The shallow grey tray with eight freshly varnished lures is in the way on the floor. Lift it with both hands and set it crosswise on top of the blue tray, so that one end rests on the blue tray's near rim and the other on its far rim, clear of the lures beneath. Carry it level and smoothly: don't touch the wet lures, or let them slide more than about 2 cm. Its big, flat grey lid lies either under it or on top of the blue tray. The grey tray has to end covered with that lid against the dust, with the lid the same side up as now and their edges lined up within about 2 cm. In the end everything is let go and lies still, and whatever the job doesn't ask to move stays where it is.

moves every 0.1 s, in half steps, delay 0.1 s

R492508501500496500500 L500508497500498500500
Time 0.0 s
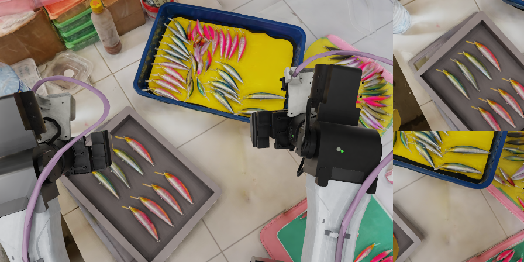C571 R543657307495588548600501508095 L444658298496590543599500510094

R483516502502494501500 L499516492502494501500
R462534505504486501494 L498532483506486502494
R445542506509480502494 L497538479512480505494
R451526506512482502500 L496522486513482506500
R451522512516482503493 L492520491518478507493
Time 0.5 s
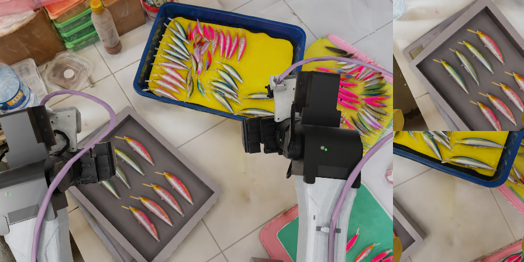C571 R538665307492589545599502515089 L445666293494591540599500515089

R446526518517482504493 L488528495518476507493
R432542516516476506500 L490544487515472507500
R447524513513484506500 L489522494515478507500
R449520517516484508493 L488520498518476507493
R442522519518482510493 L485524496519474508493
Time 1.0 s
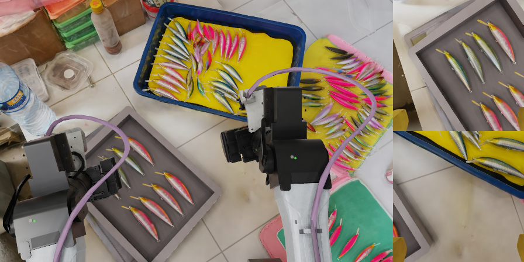C571 R528675309485587546596501528081 L445675288487590542597502526081

R429538516516476508500 L487542487518472507500
R444524514514482509500 L488524493515476507500
R445520516515482510493 L485522496518476507493
R439522520518482510493 L485526496518474507493
R426536517515476510500 L487542484516470508500
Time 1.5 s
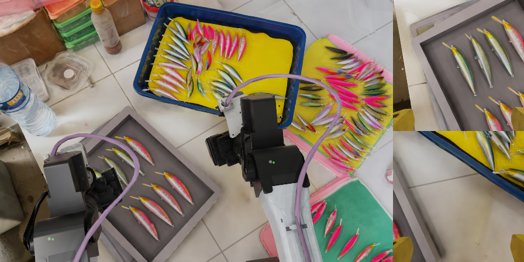C571 R519684311478585548592502539071 L445684284479587544593503538071

R442522514514482509500 L489524491515476507500
R445520519515482510493 L487522494516474508493
R438528521515480510493 L482526493518472507493
R426546517511474509500 L484542484518470507500
R442534514509480508500 L486526488515474507500
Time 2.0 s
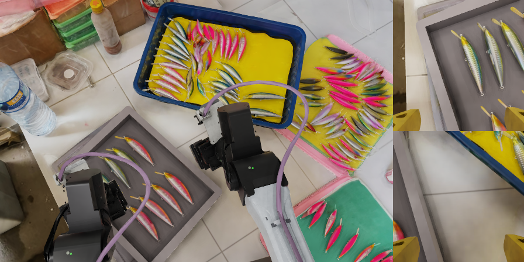C571 R508693312469582549586502551063 L444694280471585544587504549063

R441530518511480509494 L486524491515474507493
R436530520514478509494 L484526492518472507493
R428540518514474509500 L484540484515470507500
R440534513509478508500 L485528487513474506500
R449522515512480507495 L485516493515476507495
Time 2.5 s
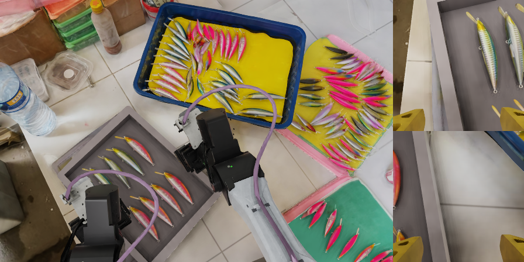C571 R497703313462580546579502561057 L444704275464582543580504559057

R453510516514482509495 L485512496515476507495
R456514513511484509500 L487514494513480506500
R461516506508484506500 L487512494513480506500
R465512505506486505500 L487506497513482506500
R469508503506488505500 L488504498511486506500
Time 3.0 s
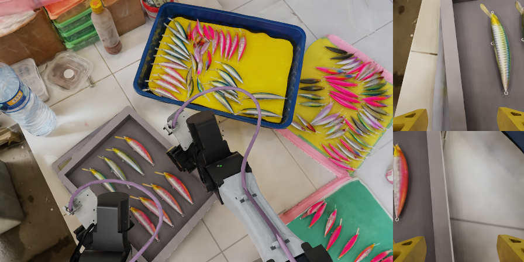C571 R491708316457577547574501567052 L443709273458580543575503567052

R472508503503488505500 L488502498509486505500
R473510501503490505500 L488502498509488505500
R474512499502490504500 L488502498509488505500
R476510498502490504500 L490504497509490505500
R478506498502490504500 L490498499509490505500
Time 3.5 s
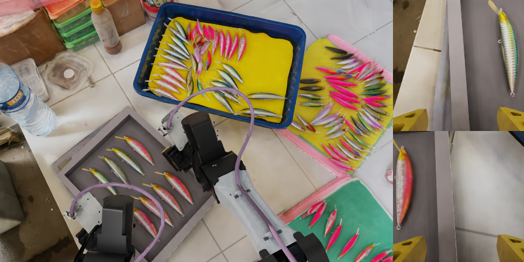C571 R488710317454576547571500570052 L443711272456579542571502570052

R484504497502492504500 L492496501506492505500
R485502496500494503500 L492492504506494505500
R488502495500494503500 L492492504506494505500
R488502495500494503500 L492494504505494504500
R489502494 L492494504505496504500
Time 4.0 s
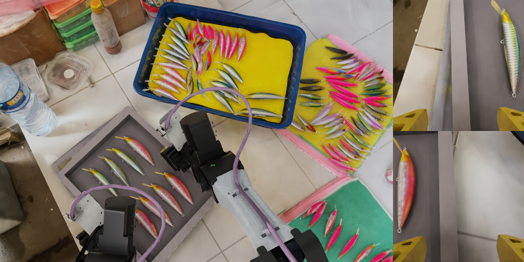C571 R487711317453575547570500571052 L443711271455578543570502571052

R489502494 L492494504503496505500
R489502494 L492494504503496505500
R489502494 L493494502503496505500
R489502494 L490494502503496505500
R489502494 L492494501503496505500
R489502494 L492494501505496504500
R489502494 L493494502503496505500
R491502495 L492494501503496505500
R494502498 L492494501503496505500
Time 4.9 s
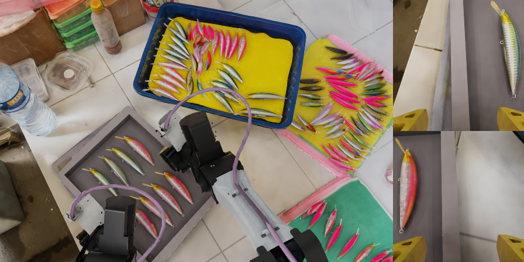C571 R486711317452574546569500572052 L443711271455578543570501571052

L490494502503496505500
L492494501503496505500
L492494501503496505500
L492494501503496505500
L492494501505496504500
L492494501505496504500
L493496502505496504500
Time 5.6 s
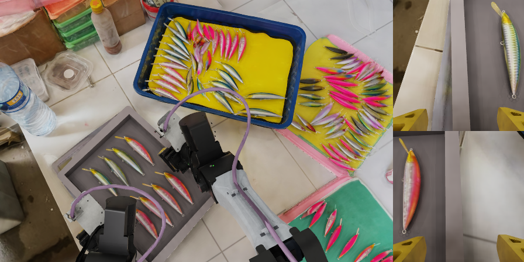C571 R485711316451574545568501573052 L443711271454578543570502571052

L493496502
L493496502
L493496502
L494496501
R498506499 L494504501
R497514497 L494510501
R495532496 L496528499
R494546498500498500500 L496540502503494503500
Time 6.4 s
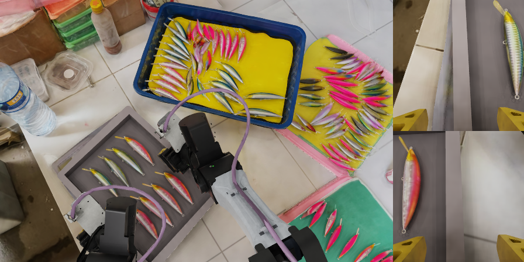C571 R485712316451574545568501573052 L443713271454578543570502572052

R494554501 L496550502506494502500
R493554505 L495552506506494502500
R494538508506500502493 L495540509509496502494
R493524512507500504493 L497528513509496502494
R493504515507500504493 L497510516510496503492
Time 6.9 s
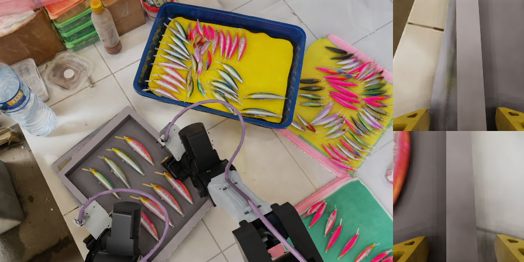C571 R485725314451576542567502574048 L442724269453578540569504573048

R497502510 L497502513509498502495
L496502505
L494502501
hold
hold
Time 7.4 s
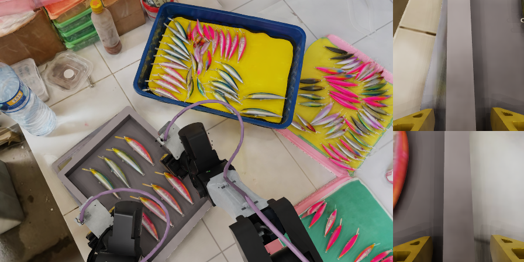C571 R484725316450574544567501574043 L443725272453577543568501573042

hold
R503502500500502500460 L497502497499498502460
R503502500500502500460 L497502497499498502460
R504504498498502499481 L498502496497500500480
R504502498498502499484 L498502496497500500486
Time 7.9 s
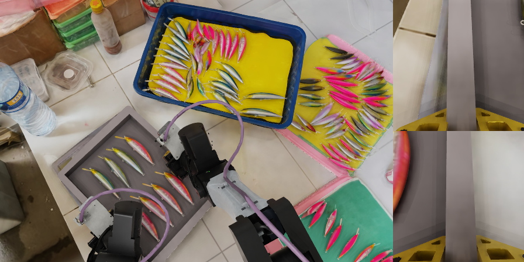C571 R484725316450574545567501574017 L443725272453576544568500573015

R504502498498502499484 L498502496497500500486
R504502498498502499484 L498502496497500500486
R503494503 L497496497499500502490
R502488504503502500490 L497488500
R501474508 L499476502500498503490
R499460510504500501490 L499464504
R500446516506498502490 L502450507503496503490
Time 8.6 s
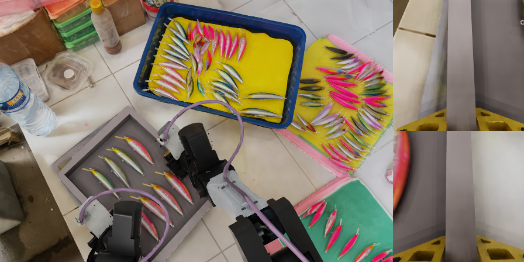C571 R484725316450574545567501574017 L442724272453576544568501573015

R501432521506498502490 L505442509505494504490
R499428526509496502490 L505440512507492504490
R497426529512494505490 L505440519509492505490
R494430532515494507490 L499446523512492507490
R492430532516496508490 L498448524515494507490
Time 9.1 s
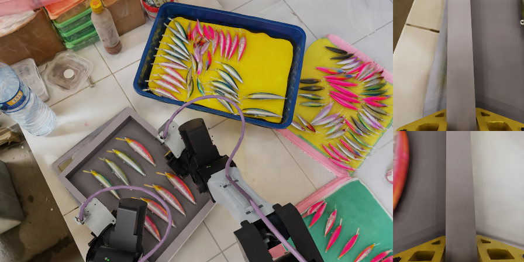C571 R485722315451577540566503575017 L444721270453579539567503574015

R489432532518496510490 L495454525515494507490
R487434531518496510490 L492454525516494508490
R486434533518496510490 L492456525516494508490
R486434533519496508490 L492456525516494508490
R486434533518496510490 L491456526516494508490
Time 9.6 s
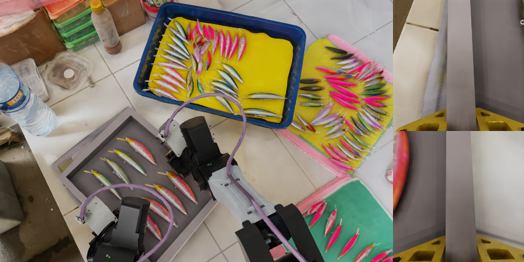C571 R486722315451578539566503575017 L445720270454580538567503574015

R487436531519498511490 L491456526516496508490
R487438531519498511490 L490458525516496508490
R487438531519498511490 L490458525516496508490
R487438531519498511490 L492458525516496508490
R487438531519498511490 L492458525516496508490
R487438531519498511490 L491458526516496508490
R486440530518498510490 L490458525516496508490
R485446527516496508490 L492462522515496510490
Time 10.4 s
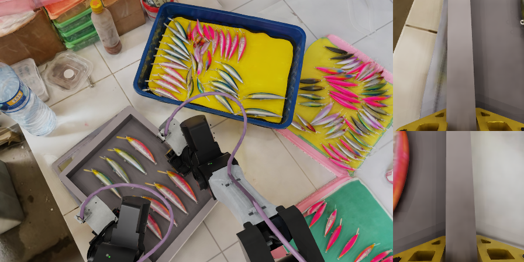C571 R486720316451577540566502575017 L445719271454579539567502574015

R486458520514496509490 L490468515511496509490
R488470514509498508490 L492474509506496508490
R488474511506498508490 L491476508506496508490
R488474511506498508490 L491476508506496508490
R488474511506498508490 L491476508506496508490
R488474511506498508490 L491476508506496508490
R488474511506498508490 L492476506506498508490
R490474509506498508490 L492476506506498508490
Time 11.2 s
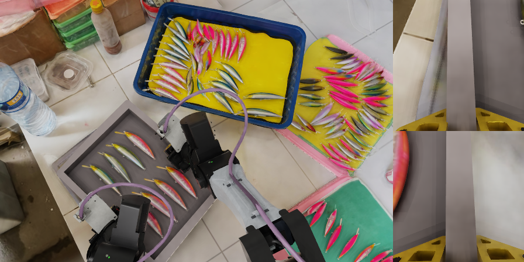C571 R485717318451576543565500576017 L445717273453578542566500575015

R490478509506498508490 L492476506505498507490
R489482507505498507490 L492478504504496508490
R491486505502498507490 L492480504502498507490
R491486505502498507490 L492480504502498507490
R491478505502498507490 L492472504502498507490
R491470505502498507490 L493464502502498507490
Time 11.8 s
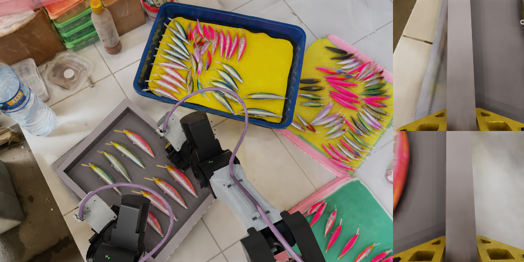C571 R485716318450575544565499576017 L445717273453577543566499575015

R492450504502498507490 L493444502502498507490
R490434502502498507490 L493428499501498508490
R492416501502500507490 L493408499499498507490
R494406498501500506490 L493398496499498507490
R507410504498504506490 L498400509498502506490
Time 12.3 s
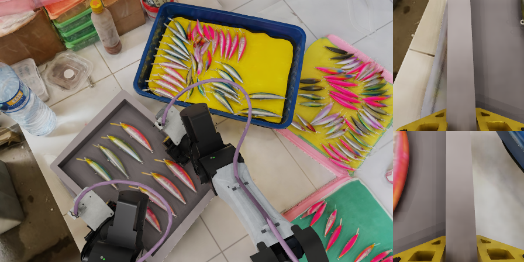C571 R485705320449573546565498576017 L445706275452575545566498575015

R519418508496508505490 L503406521496508505490
R537440518495516503490 L512426541495516503490
R549456525493522502490 L519442555495520503490
R545472521494520501490 L517460551496520502490
R549480528496522502490 L520470564496522502490
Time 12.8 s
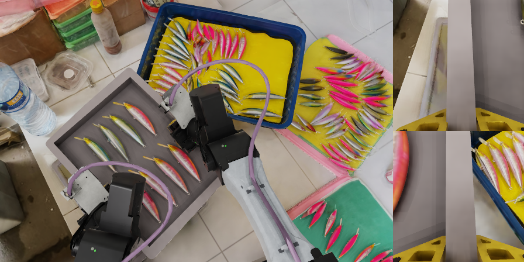C571 R491690324452572550571498571017 L447691282454575548572499570015

R550484534499524502490 L521474572499524502490
R553484539500526503490 L524474580500526503490
R552486544500526503490 L526478587502526504490
R550490547502526504490 L524480590502524504490
R547494550502524504490 L524484593503524505490
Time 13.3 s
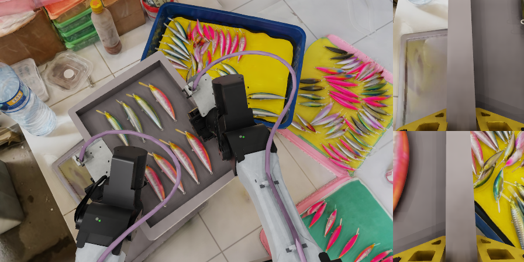C571 R503688330462573556582499557017 L453688296464576554583499556015

R528498539502516504490 L513486568503516505490
R525496539503516503490 L513486568505516504490
R528490544505518504490 L514482574505518507490
R537490552505522507490 L520480592505522507490
R527490543506518505490 L517482577506518505490
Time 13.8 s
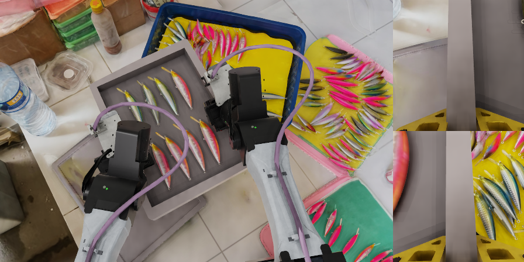C571 R513688335471575560590499544017 L459689309473577557590499544015

R525492542506518505490 L517482577506518505490
R527490546506518505490 L517480579506518505490
R536490554506522505490 L523478594508522506490
R526490547507518504490 L519480581509518505490
R524490546507518504490 L522480580509518505490
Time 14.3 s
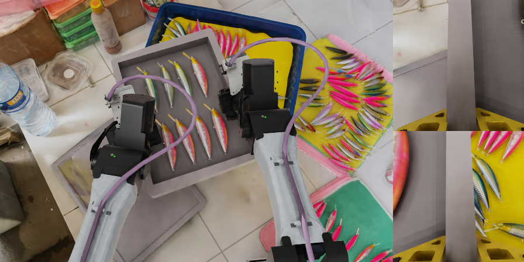C571 R522689341480575563595499531017 L465689323481578560595500530015

R528490547507520504490 L523480584509520505490
R536490554507524504490 L529478600509524505490
R528492547507518504490 L525480583509520505490
R526492547507518504490 L526480584509520505490
R527492549507520504490 L528478588509520505490
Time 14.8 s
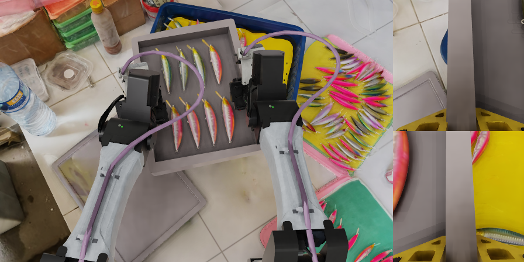C571 R530689346489575565598499518017 L470689336490578562599499517015

R533490554507524504490 L536478600509524505490
R527492546509520502490 L529480584510520503490
R525496545509518502490 L532484581509518502490
R530498546509520502490 L533484585509520502490
R536496554509524502490 L542484600509524502490
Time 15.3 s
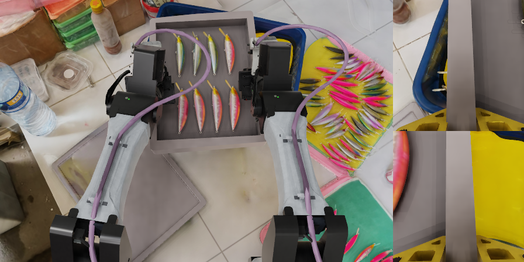C571 R537689351498575566600499504017 L476689349498577563600500503015

R528496547507518501490 L533484582509518502490
R525500545507518501490 L534490578509518502490
R527506543507518501490 L536494579509518502490
R533512548507522501490 L543498593509522502490
R525510542506518499490 L534500572507518501490
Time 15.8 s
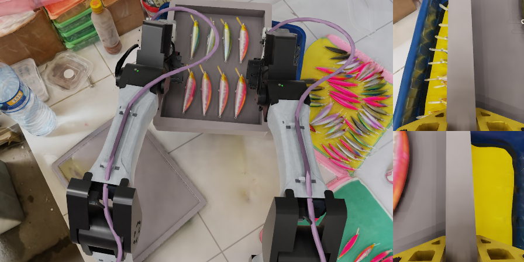C571 R544690357507574567600500490017 L484689363507577563599500489015

R524518540506516499490 L532506571507516501490
R522522539506518499490 L532510571507518501490
R522522539506516499490 L532508571507516501490
R520530535504514498490 L530518561507514501490
R515534528504510498490 L523524548506510499490
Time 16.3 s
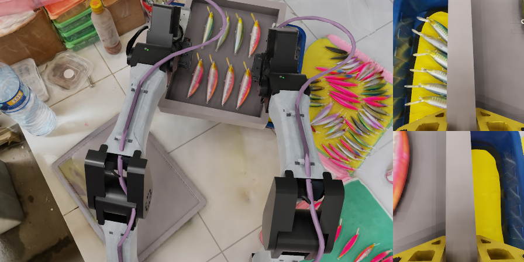C571 R549694361514575565598500478017 L490694375514578561597500477015

R508524525504508498490 L515514538506508499490
R505526522504506498490 L510514529507506501490
R502528517 L506514524506504502490
R500530516504502498490 L505516519506502502490
R500530516 L505516519506502502490
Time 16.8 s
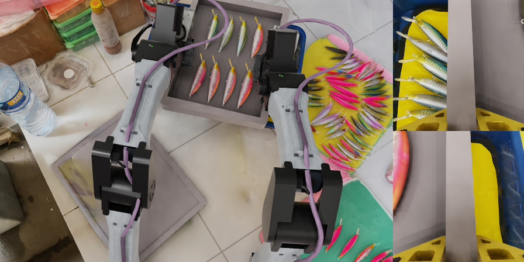C571 R550698362517576563597499476017 L492698377516579559597499474015

R500536513 L504522517
R500538513503502500490 L503526515
R499542510 L504530514503502503490
R499538510500502500490 L503528513
R498540506 L502528510
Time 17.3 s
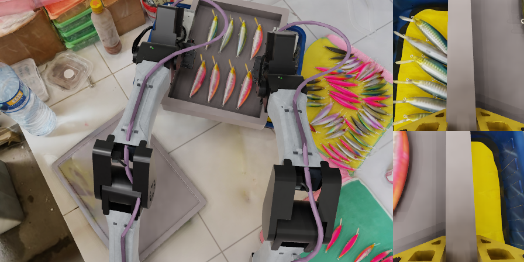C571 R550700362517575564597499475017 L492700378516578560597499474015

R499542504 L502532507
R499542502 L502530507
R497540500 L502530504
R497540497494502501490 L500528503
R497538497494502501490 L500528503
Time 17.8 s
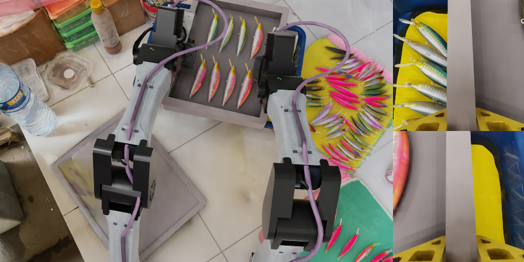C571 R551700363517574565597499476017 L492701379517577561597499474015

R497538497494502501490 L500528503
R497538497494502501490 L500528503496502505490
R497538497494502501490 L500528503
R497538497494502501490 L500526503
R497538497494502501490 L500526503
R501534496494502501490 L502526501
R504532495493502499490 L503526500
R504532495493502499490 L503526500
R501530496493502499490 L503526500
R501530496493502499490 L503526500
R501530496493502499490 L503526500
R502530494493502499490 L503526500
R502530494493502499490 L503526500
R504530495493502499490 L503526500
R502530494493502499490 L503526500
R502530494493502499490 L503526500
R501530496493502499490 L503526500
R502530494493502499490 L503524500
R502530494493502499490 L503524500
R504530495493502499490 L503526500
R502530494493502499490 L503524500
R502530494493502499529 L503524500494502501531
R502530494493502499529 L503524500494502501531
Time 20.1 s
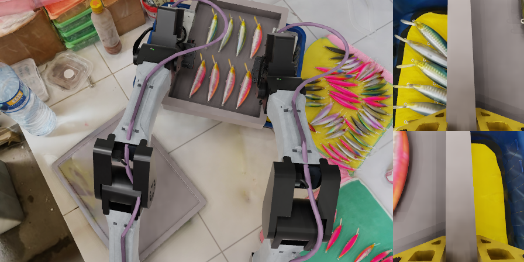C571 R550701363516574566597500476019 L492701379516577562597501474018

R504532493491502498523 L504524498494502501524
R504542483486504498500 L510526491493502499500
R505542478484504497500 L512526492491502498500
R508538478484504497500 L512526492491502498500
R506528477484504497500 L512516489491502498500
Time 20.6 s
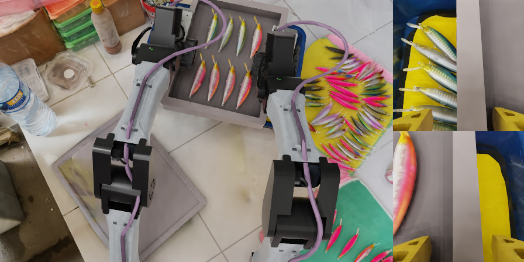C571 R550700366515571569597502476045 L491701380515576563597502475045

R505518473484504497500 L510504488491502498500
R500490472484504497500 L507478482493502499500
R498464467485502496500 L502452476494500498500
R488438461488498495500 L489426460497496497500
R476418454490492497500 L477400447500490497500
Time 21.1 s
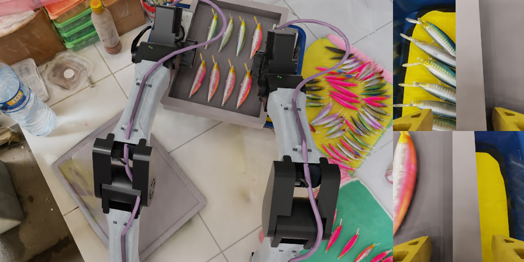C571 R550699365515573567597502476045 L490701379514578560597502474045

R462426445490486497500 L462392430504484495500
R458440441491480495500 L453384422509478495500
R458466441488480495500 L454392428514476493500
R456490437484476494508 L456406434515474492507
R455506432480472493508 L451422433516472490507
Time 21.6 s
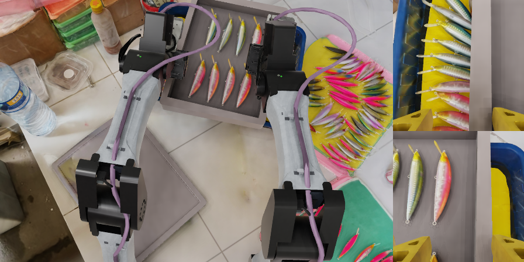C571 R543684362509570571599503485047 L484694365508582557598503481046

R455514429477472494500 L452430439516472490500
R453516425475468492500 L457430439520472488500
R450516422475464492500 L462428442523472488500
R453520422475464492500 L470432446523474488500
R452522421475462492509 L467432446524474486506
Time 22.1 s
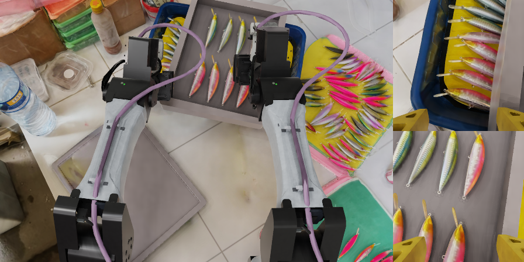C571 R534683355496573568600501504052 L474693349501583556600502495051

R450524417475460492509 L465438445524472486506
R453524419475464492500 L467442446523474488500
R453524416475462492500 L465442445523474488500
R451522415475460492500 L465444442524474486500
R457524417475462492500 L467448446522474487500
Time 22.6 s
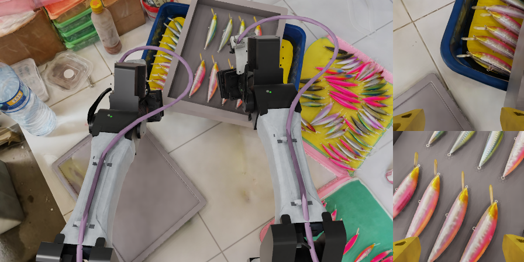C571 R525684347483577561597501526061 L467692335495582558600500509057

R454524415475462492509 L466450443522474487506
R452524411474460491509 L466452441520474488506
R457524414475462492500 L468460442519476490500
R456524412474462491500 L466458438519474490500
R456522409474460491500 L464462434517474488500
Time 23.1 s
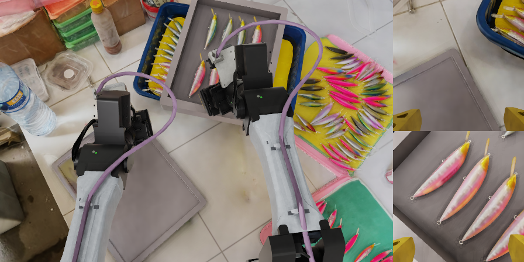C571 R515685339472581551588501547070 L459691322490580560598496522062

R459520411475462492500 L467466436515474489500
R458516410475460492509 L467470431515474489505
R459514409475460492509 L465474427512474489505
R462512414478462492500 L468480429512476489500
R461508413478462492500 L468478426512476489500
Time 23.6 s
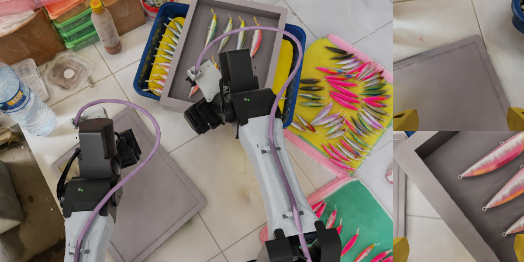C571 R505687330464586537575504566078 L451689309484578561593492535067

R461506413478460492500 L469480425512478489500
R464502418480462493500 L472482430509480489500
R463502417478462495509 L475484427510480488506
R463506417477460494509 L476490425510480488506
R467510418475464492500 L481492429510482488500
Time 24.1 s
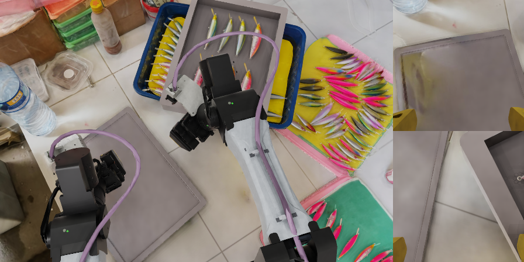C571 R496688321458588524559506581085 L443689295476577560587489549071

R467526421476464491500 L485506433509484489500
R470546420475464490500 L486520436509488489500
R481548432475472490500 L494520454508492491500
R491570435475478490500 L501530467509498492500
R497590441476484491500 L507540482512502495500
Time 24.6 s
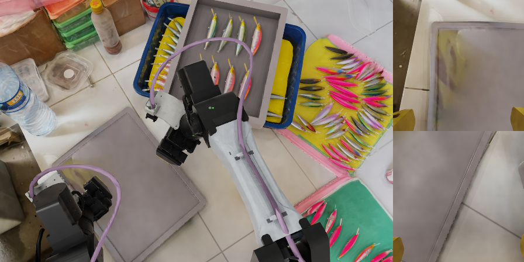C571 R487690314455588513542508590087 L436694281471578556578485561072

R499590445479486491500 L504544485511500496500
R497592453484488492500 L501544496516500500500
R495588465487490494500 L498536509520502504500
R498590467487492494500 L495538512520502504500
R500572469487494494500 L497516516520502504500
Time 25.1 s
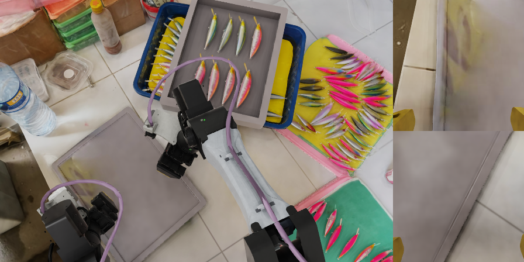C571 R485705309456590506537512592087 L436710275473581552576485563072

R502560470489494494500 L495504522522502505500
R502552470489494494500 L495498525523502506500
R504554467488494493500 L495502519522500505500
R507554464484494492500 L495498519520500504500
R508548462484496492500 L493490520522502505500
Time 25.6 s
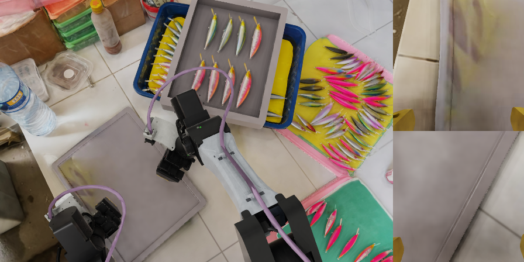C571 R484714310455589507535511593087 L436719274473581552575484564072

R509542464484496492500 L495486522519502505500
R509540461484496492500 L498488522519502505500
R510540459484496492500 L498488522519502505500
R512542458482496490500 L497490519517502504500
R512540458482496490500 L496486520517502504500
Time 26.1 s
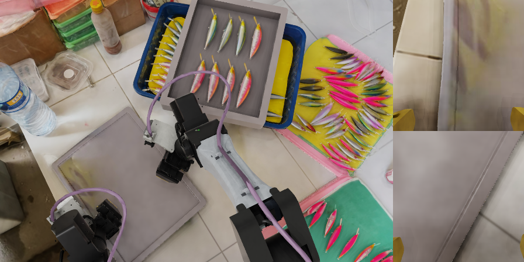C571 R483717310455589508535510593087 L436723273472580553575484564072

R513534459482496490500 L498480522517502504500
R515530457482496490500 L498476522517502504500
R515526457482496490500 L498474522517502504500
R515526457482496490500 L499474520516502503500
R516526456481496489500 L499476520516502503500
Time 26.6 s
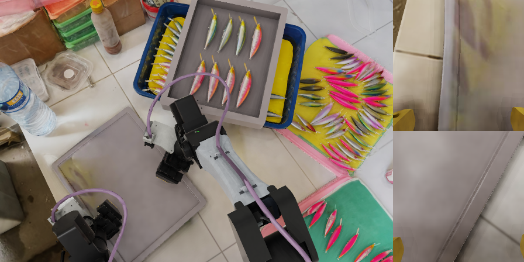C571 R482719310454589508534509593087 L436724274471580553575484564072

R516526456481496489500 L499476520516502503500
R516526456481496489500 L499476520516502503500
R516526456481496489500 L499476520516502503500
R516526456481496489500 L500476518516502503500
R516526456481496489500 L500480516514502502500
R517524457482498490500 L501482514512502502500
R517518464484498492500 L500484513510502501500
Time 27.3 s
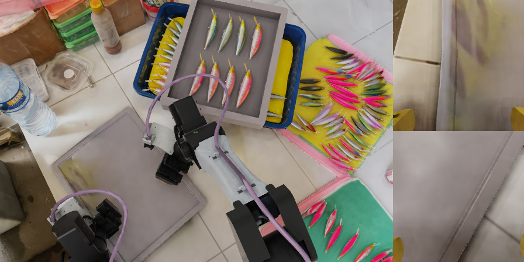C571 R482720309455589506534511594087 L435722274471578556575483563072

R512510476489500494500 L500484513510500501500
R508504484493500496500 L500484513510500501500
R509504486493500496500 L500484513510500501500
R509504486493500496500 L500484513510500501500
R507504488493500496500 L500484513510500501500
R506502489494500498500 L501486511510502501500
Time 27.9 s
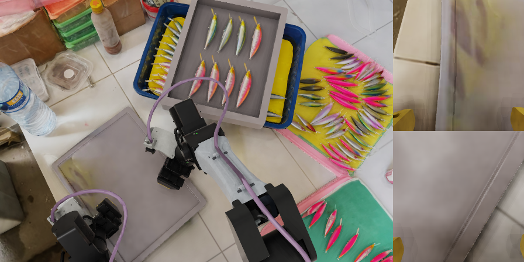C571 R483722306457590502534514593087 L435722275471577556576483563072

R506502489494500498500 L501488508507500501500
R506502489 L501492506
R506502489 L500496503
R506502489 L499496502
R507502488495500496500 L499496502
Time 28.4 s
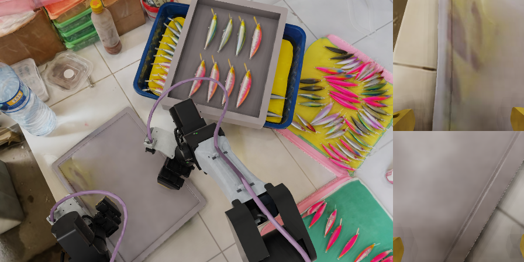C571 R483722306457590502534514593087 L435721276471576558576481562072

R507502488495500496500 L499496502
R506502489 L500496503
R506502489 L500496503
R505502491
R506504489 L500500500
R506508489 L500504500
R506516487 L503512500
R504522485 L504520498
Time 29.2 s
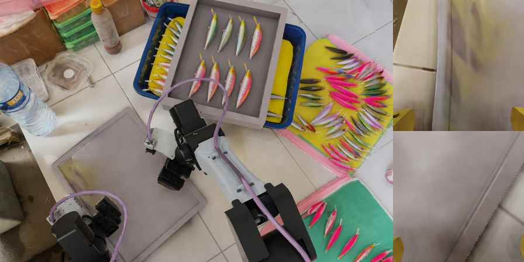C571 R484722305457590501534514593087 L435721276471576559576481563072

R503528487 L507524498
R499528492 L504524498
R498524496 L502518501
R498520499 L497516503
R498516499 L497512503
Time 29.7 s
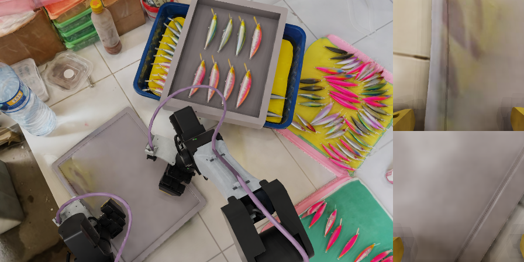C571 R484727303458591499533516593087 L437726276473576559576480561072

R500514497 L499514502
R502516494497502497500 L501516496497496500500
R505518488494502495500 L505520491493496499500
R504520480492502494500 L510524488491496495500
R500522472489502494500 L516526490489496494500
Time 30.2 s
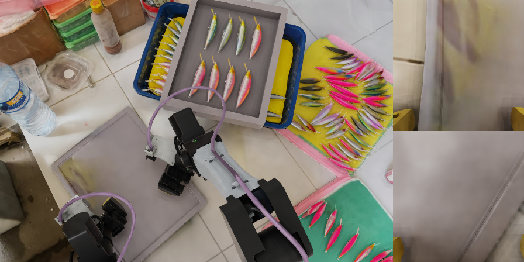C571 R483728303457590501532514594087 L437727277471574560577480561072

R495522465487502494500 L521526494491498492500
R492520457485500496500 L528524497492500491500
R487518450483498499500 L531520500495502488500
R485518443479496501500 L533516504497504485500
R483512439476494504500 L533510507500508484500
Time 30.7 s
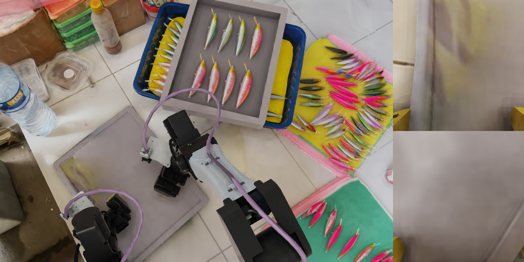C571 R480728303457590502532513594087 L440727279471574561577481561072

R477508434476490506500 L538502514504512483500
R472496437477488509500 L537488521507514482500
R467486439480486512500 L535474527511516483500
R464472444481486513500 L533458533513518485500
R460458451483486514500 L528444539514518486500
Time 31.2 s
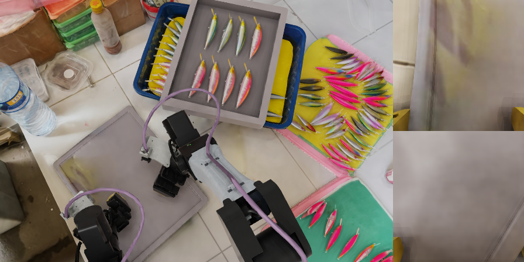C571 R480728303457590502533513593087 L440727279470574560576481562073

R455446460484488516500 L522432549517520488500
R450434469486488517500 L517424561522522489500
R445434478489490519500 L516426568523526491500
R446438481492490519500 L519432571525528492500
R450448476492490519500 L522440568525530492500
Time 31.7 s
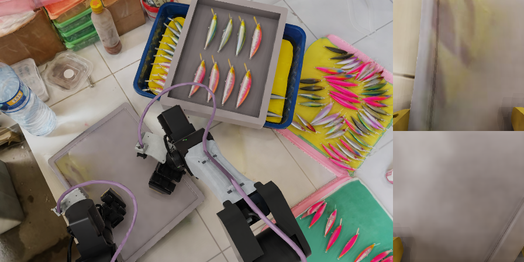C571 R478723304457590502534515593088 L437722281469576558575482564073

R452454473492490519500 L524444565526530493500
R455460470490488518500 L528444560528528492500
R457462467490488518500 L531446557528526492500
R459464468490488518500 L532448552526526491500
R459466465490486518500 L532448552526526491500
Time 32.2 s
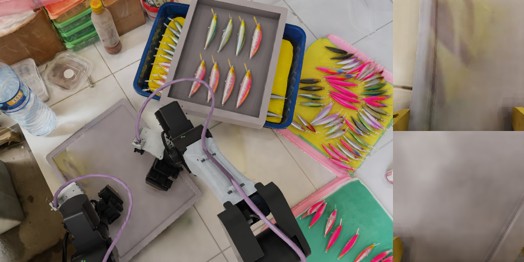C571 R477721306456590503535514592088 L436721283470576557576482563073

R459466465490486518500 L533448551526526491500
R459466465490486518500 L533450551525524492500
R459466465490486518500 L533450551525524492500
R459466465490486518500 L533450551525524492500
R459458465490486518500 L533440551526524491500
R459448465490486518500 L533432551526524491500
R459424465490486518500 L533408551525524492500
R461402462490486518500 L534388547523524491500
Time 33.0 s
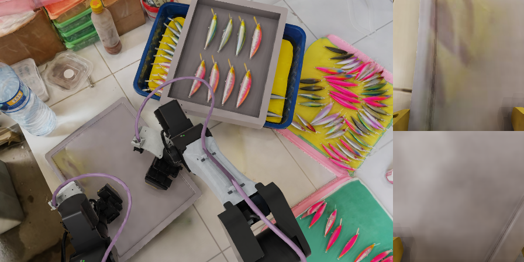C571 R476720306456590503535514592088 L435719283471576558576482562073

R462376458489486517500 L537366544522524489500
R464356452489486517500 L539358538520524488500
R470350449487486515500 L544358531517526486500
R475352443484484516500 L549364525516526484500
R501362449483488514500 L567372532517530480491
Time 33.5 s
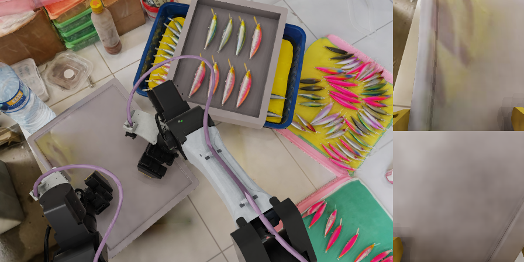C571 R475701310455589506536512593088 L434697287468572562577481561073

R523368457483492514500 L585380542519532474491
R553388474483500514500 L611400569521542468486
R567402488484506516500 L624418588523546467490
R565430500485512518500 L629444610518550468493
R555450509488514521500 L628458625516552474500
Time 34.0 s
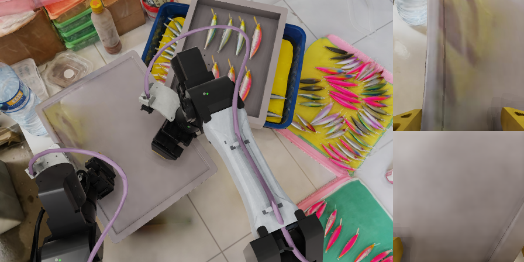C571 R489683316458590510546512588088 L444679295481570569583473550057

R543468520489516522500 L621458640518552478500
R535474529491518521500 L620450647524554481500
R529478537492520522500 L623438649528556482500
R527476543494522523500 L628430653531558482500
R526476547495524522500 L638430654530562483500
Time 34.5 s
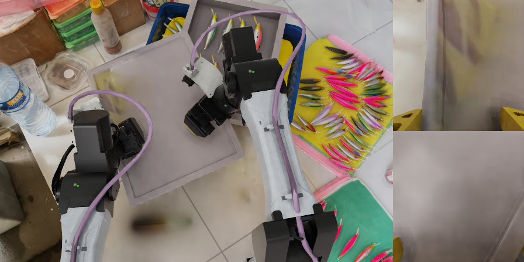C571 R507681327461590519564513575088 L459684317500576565590471533056

R523476553496524523500 L644432652528566482500
R522478558498524522500 L652436645527568481500
R521478559499526520500 L659438637524570481500
R518480559500524518500 L665444630522570480500
R515482560502524517500 L670448621518572478500
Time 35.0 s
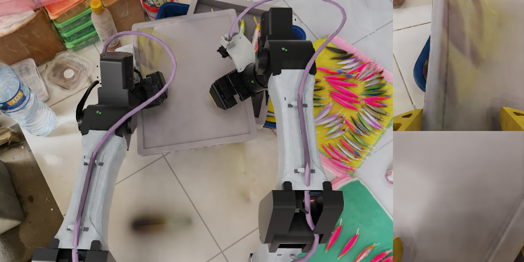C571 R523681341464589528581514557088 L473683346516574565595470511056

R509488557502522517500 L670462600514570477500
R502492557503520518500 L668476580508568478500
R492496550506514518500 L656492547502562478500
R484494547507508516500 L646500525498558480500
R472486539511502515500 L629502501495552481500
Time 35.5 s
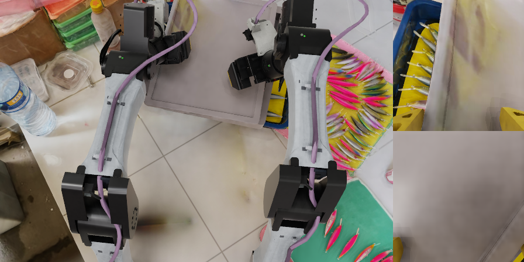C571 R534685350470590532591517538088 L488681370530569565595469488056

R465478536514498514500 L621496489495546481500
R459472528515494513500 L611492476495542481500
R458470525515492513500 L607488469495538481500
R455470523515490513500 L605490465495538481500
R455470523515488513500 L603490464495536481500
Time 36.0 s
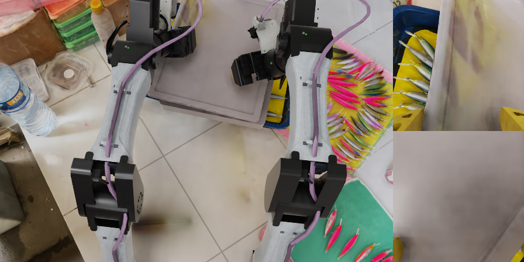C571 R536687352472590532593517533088 L491683374534569564594470483056

R455470523515488513500 L603490464495536481500
R455470523515488513500 L602490465494536479500
R455470523515488513500 L602490465494536479500
R455470523515488513500 L602490465494536479500
R458470525515490513500 L605492465494538479500
R463470526517490511500 L608494465494540479500
R466474529519492511500 L612500466497542479500
R470478533522494508500 L615504468498542477500
R470484533522494508500 L617512469498544477500
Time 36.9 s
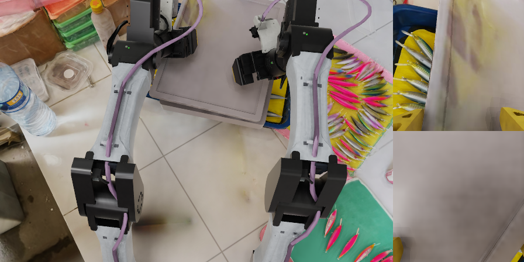C571 R537688353473590534593516532088 L491683374536569563593469481056

R470486530522494508500 L617522472497544479500
R467482527521494509500 L612530471494542479500
R464480525519492511500 L608532467494540479500
R461476522518490510500 L605532465491538480500
R459480518515490510500 L603530464490536481500
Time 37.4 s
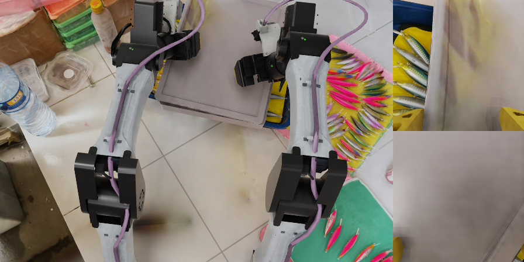C571 R539693355475590535595515529088 L494687375538568562592469477056

R456484513511488512500 L602528462490536481500
R455488510508488512500 L600534461486534483500
R455488507508488512500 L600536458484534482500
R456490505505488512500 L600536455481534482500
R455490504505488512500 L600536455481534482500
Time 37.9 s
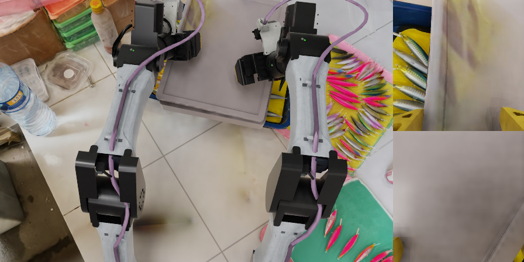C571 R539693356476590537595514528088 L494688376539567563592469476056

R455490504505488512500 L598536454481534482500
R455490504505488512500 L598536454481534482500
R455490504505488512500 L598536454481534482500
R455490504505488512500 L598536454481534482500
R455490504505488512500 L599536453481534482500
R455490504505488512500 L599536453481534482500
R455490504505488512500 L598536454481534482500
R456490503505488512500 L599536453481534482500
R457490501505488512500 L601534451481534482500
R459488497505488512500 L603532448481534482500
R461486494505488512500 L604530444481534482500
R462488492504488511500 L604534441480534483500
R461490491503486513500 L602536440480534483500
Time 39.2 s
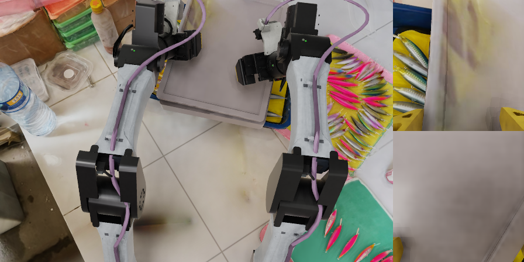C571 R540693356476589538595514528088 L495688376539567563592469476056

R456492490503486513500 L598536439477534484500
R455494488503486513500 L595538439477532484500
R454494490501486511500 L594538437474532484500
R454494490500486513500 L594538437476532485500
R454494490500486513500 L594536437476532485500
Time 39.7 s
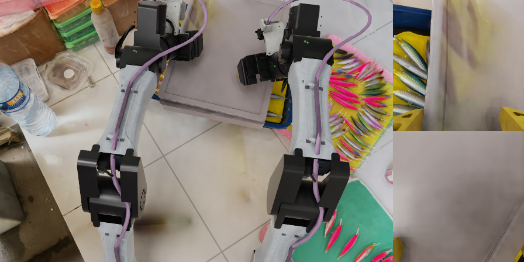C571 R541693356476589539595514528088 L495688376540566564592469475056

R452494489500486513500 L594536437476532485500
R452494489500486513500 L594536437476532485500
R454494490500486513500 L594536437474532484500
R454494490500486513500 L594536437476532485500
R454494490500486513500 L594536437476532485500
R452494489500484513500 L592536436477532484500
R451494487500484513500 L591534435477532484500
R450492485500484513500 L589534431477532484500
R449494481500484513500 L587532427474530484500
R454494477498486512500 L580532429476528485500
R460496477497488510500 L572532432475526487500
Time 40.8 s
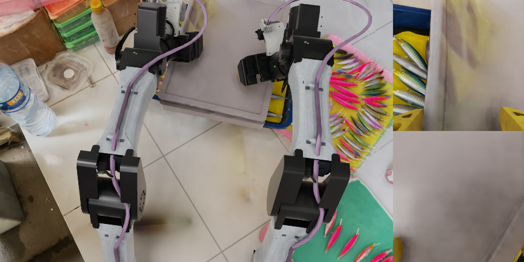C571 R541693356476589540595513528088 L495689376540566564592469474056

R478500476495492506500 L553532443476522491500
R494502476493496502500 L534532453478516495500
R515502473490500499500 L514528462478512498500
R533500470488502495500 L490524471480506499500
R544490469488504495500 L477512478482504500500
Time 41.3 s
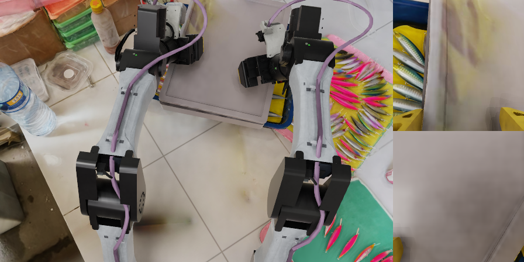C571 R541693354476589538595513528088 L496690374541567562591468474055

R553476474491504495500 L464494491487504503500
R551458470494504495500 L458470488492504501500
R541448464 L456460484493502502500
R516440440 L461456457493502502500
R500428422497498500500 L466440435493502502500
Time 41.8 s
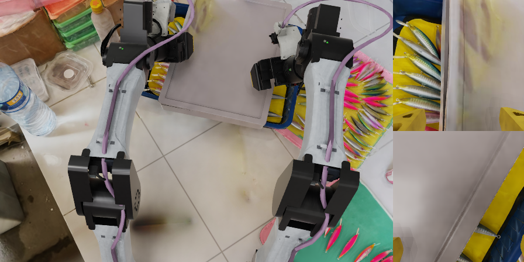C571 R548690350477591534595514526088 L489687372540571558592467477055

R488406404 L466416412
R483396389504498501500 L465398398502502501500
R480406392 L467406399
R479424400500498503500 L470426408502502501500
R486448423 L478456430
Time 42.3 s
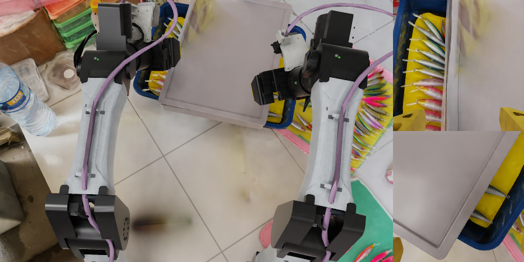C571 R545675335476591535595514529088 L482671358539570560592468478055

R489466439 L484480445494502501500
R496478458 L490494465493502502500
R499484470 L495500475494502501500
R501484477 L498498480
R503484481 L498496483
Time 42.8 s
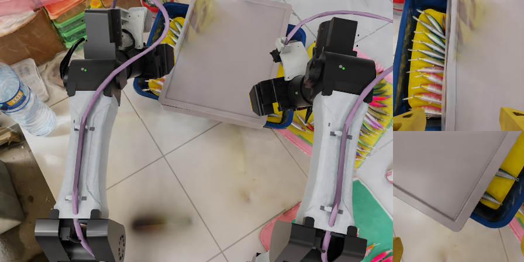C571 R543671328475591532594516529088 L480668352538571559592468479055

R503482481 L498494483
R503482481 L497490485
R501482483 L497490485
R501482483 L499488486
R503482484 L499488486
R503482484 L497488485
R501482483 L499488486
R501482483 L499488486
R503482484 L499488486
R503482484 L499488486
R503482484 L499488486
R501482483 L499488486
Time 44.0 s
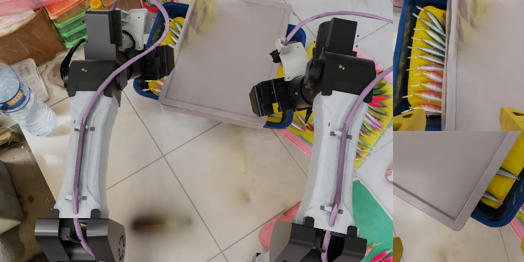C571 R543671327475591532594516529088 L480668352538571559592468479055

R503482484 L498492490
R503482484 L498498493
R503480484 L497504497
R503480484 L498504499
R503480484 L498504499
R503480484 L498504499
R503480484 L498504499
R502482486
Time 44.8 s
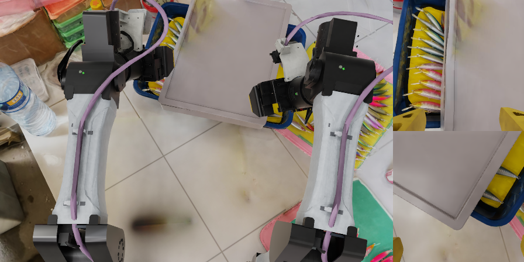C571 R543671327475591532594516529088 L480666350539571559592468478055

R501486490
R501494496 L498504499
hold
hold
hold
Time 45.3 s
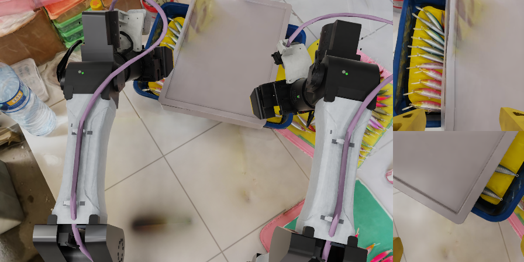C571 R543669325475591533595515529088 L479667350539571559592468478055

hold
hold
hold
hold
hold
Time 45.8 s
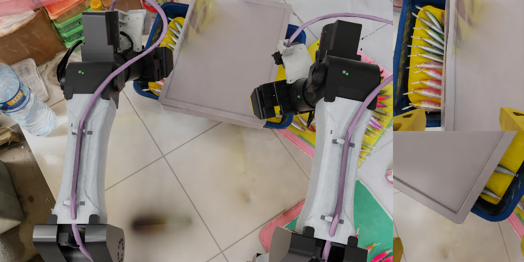C571 R543669325475591533595515529088 L479667350539571559592468478055

hold
hold
hold
hold
hold
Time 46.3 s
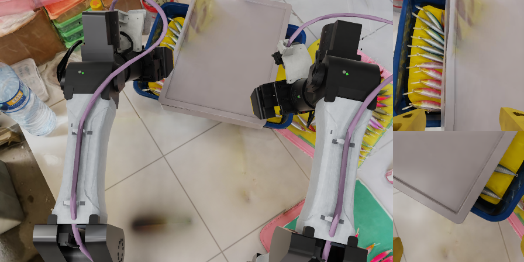C571 R543669325475591533595515529088 L479667350539571559592468478055

done
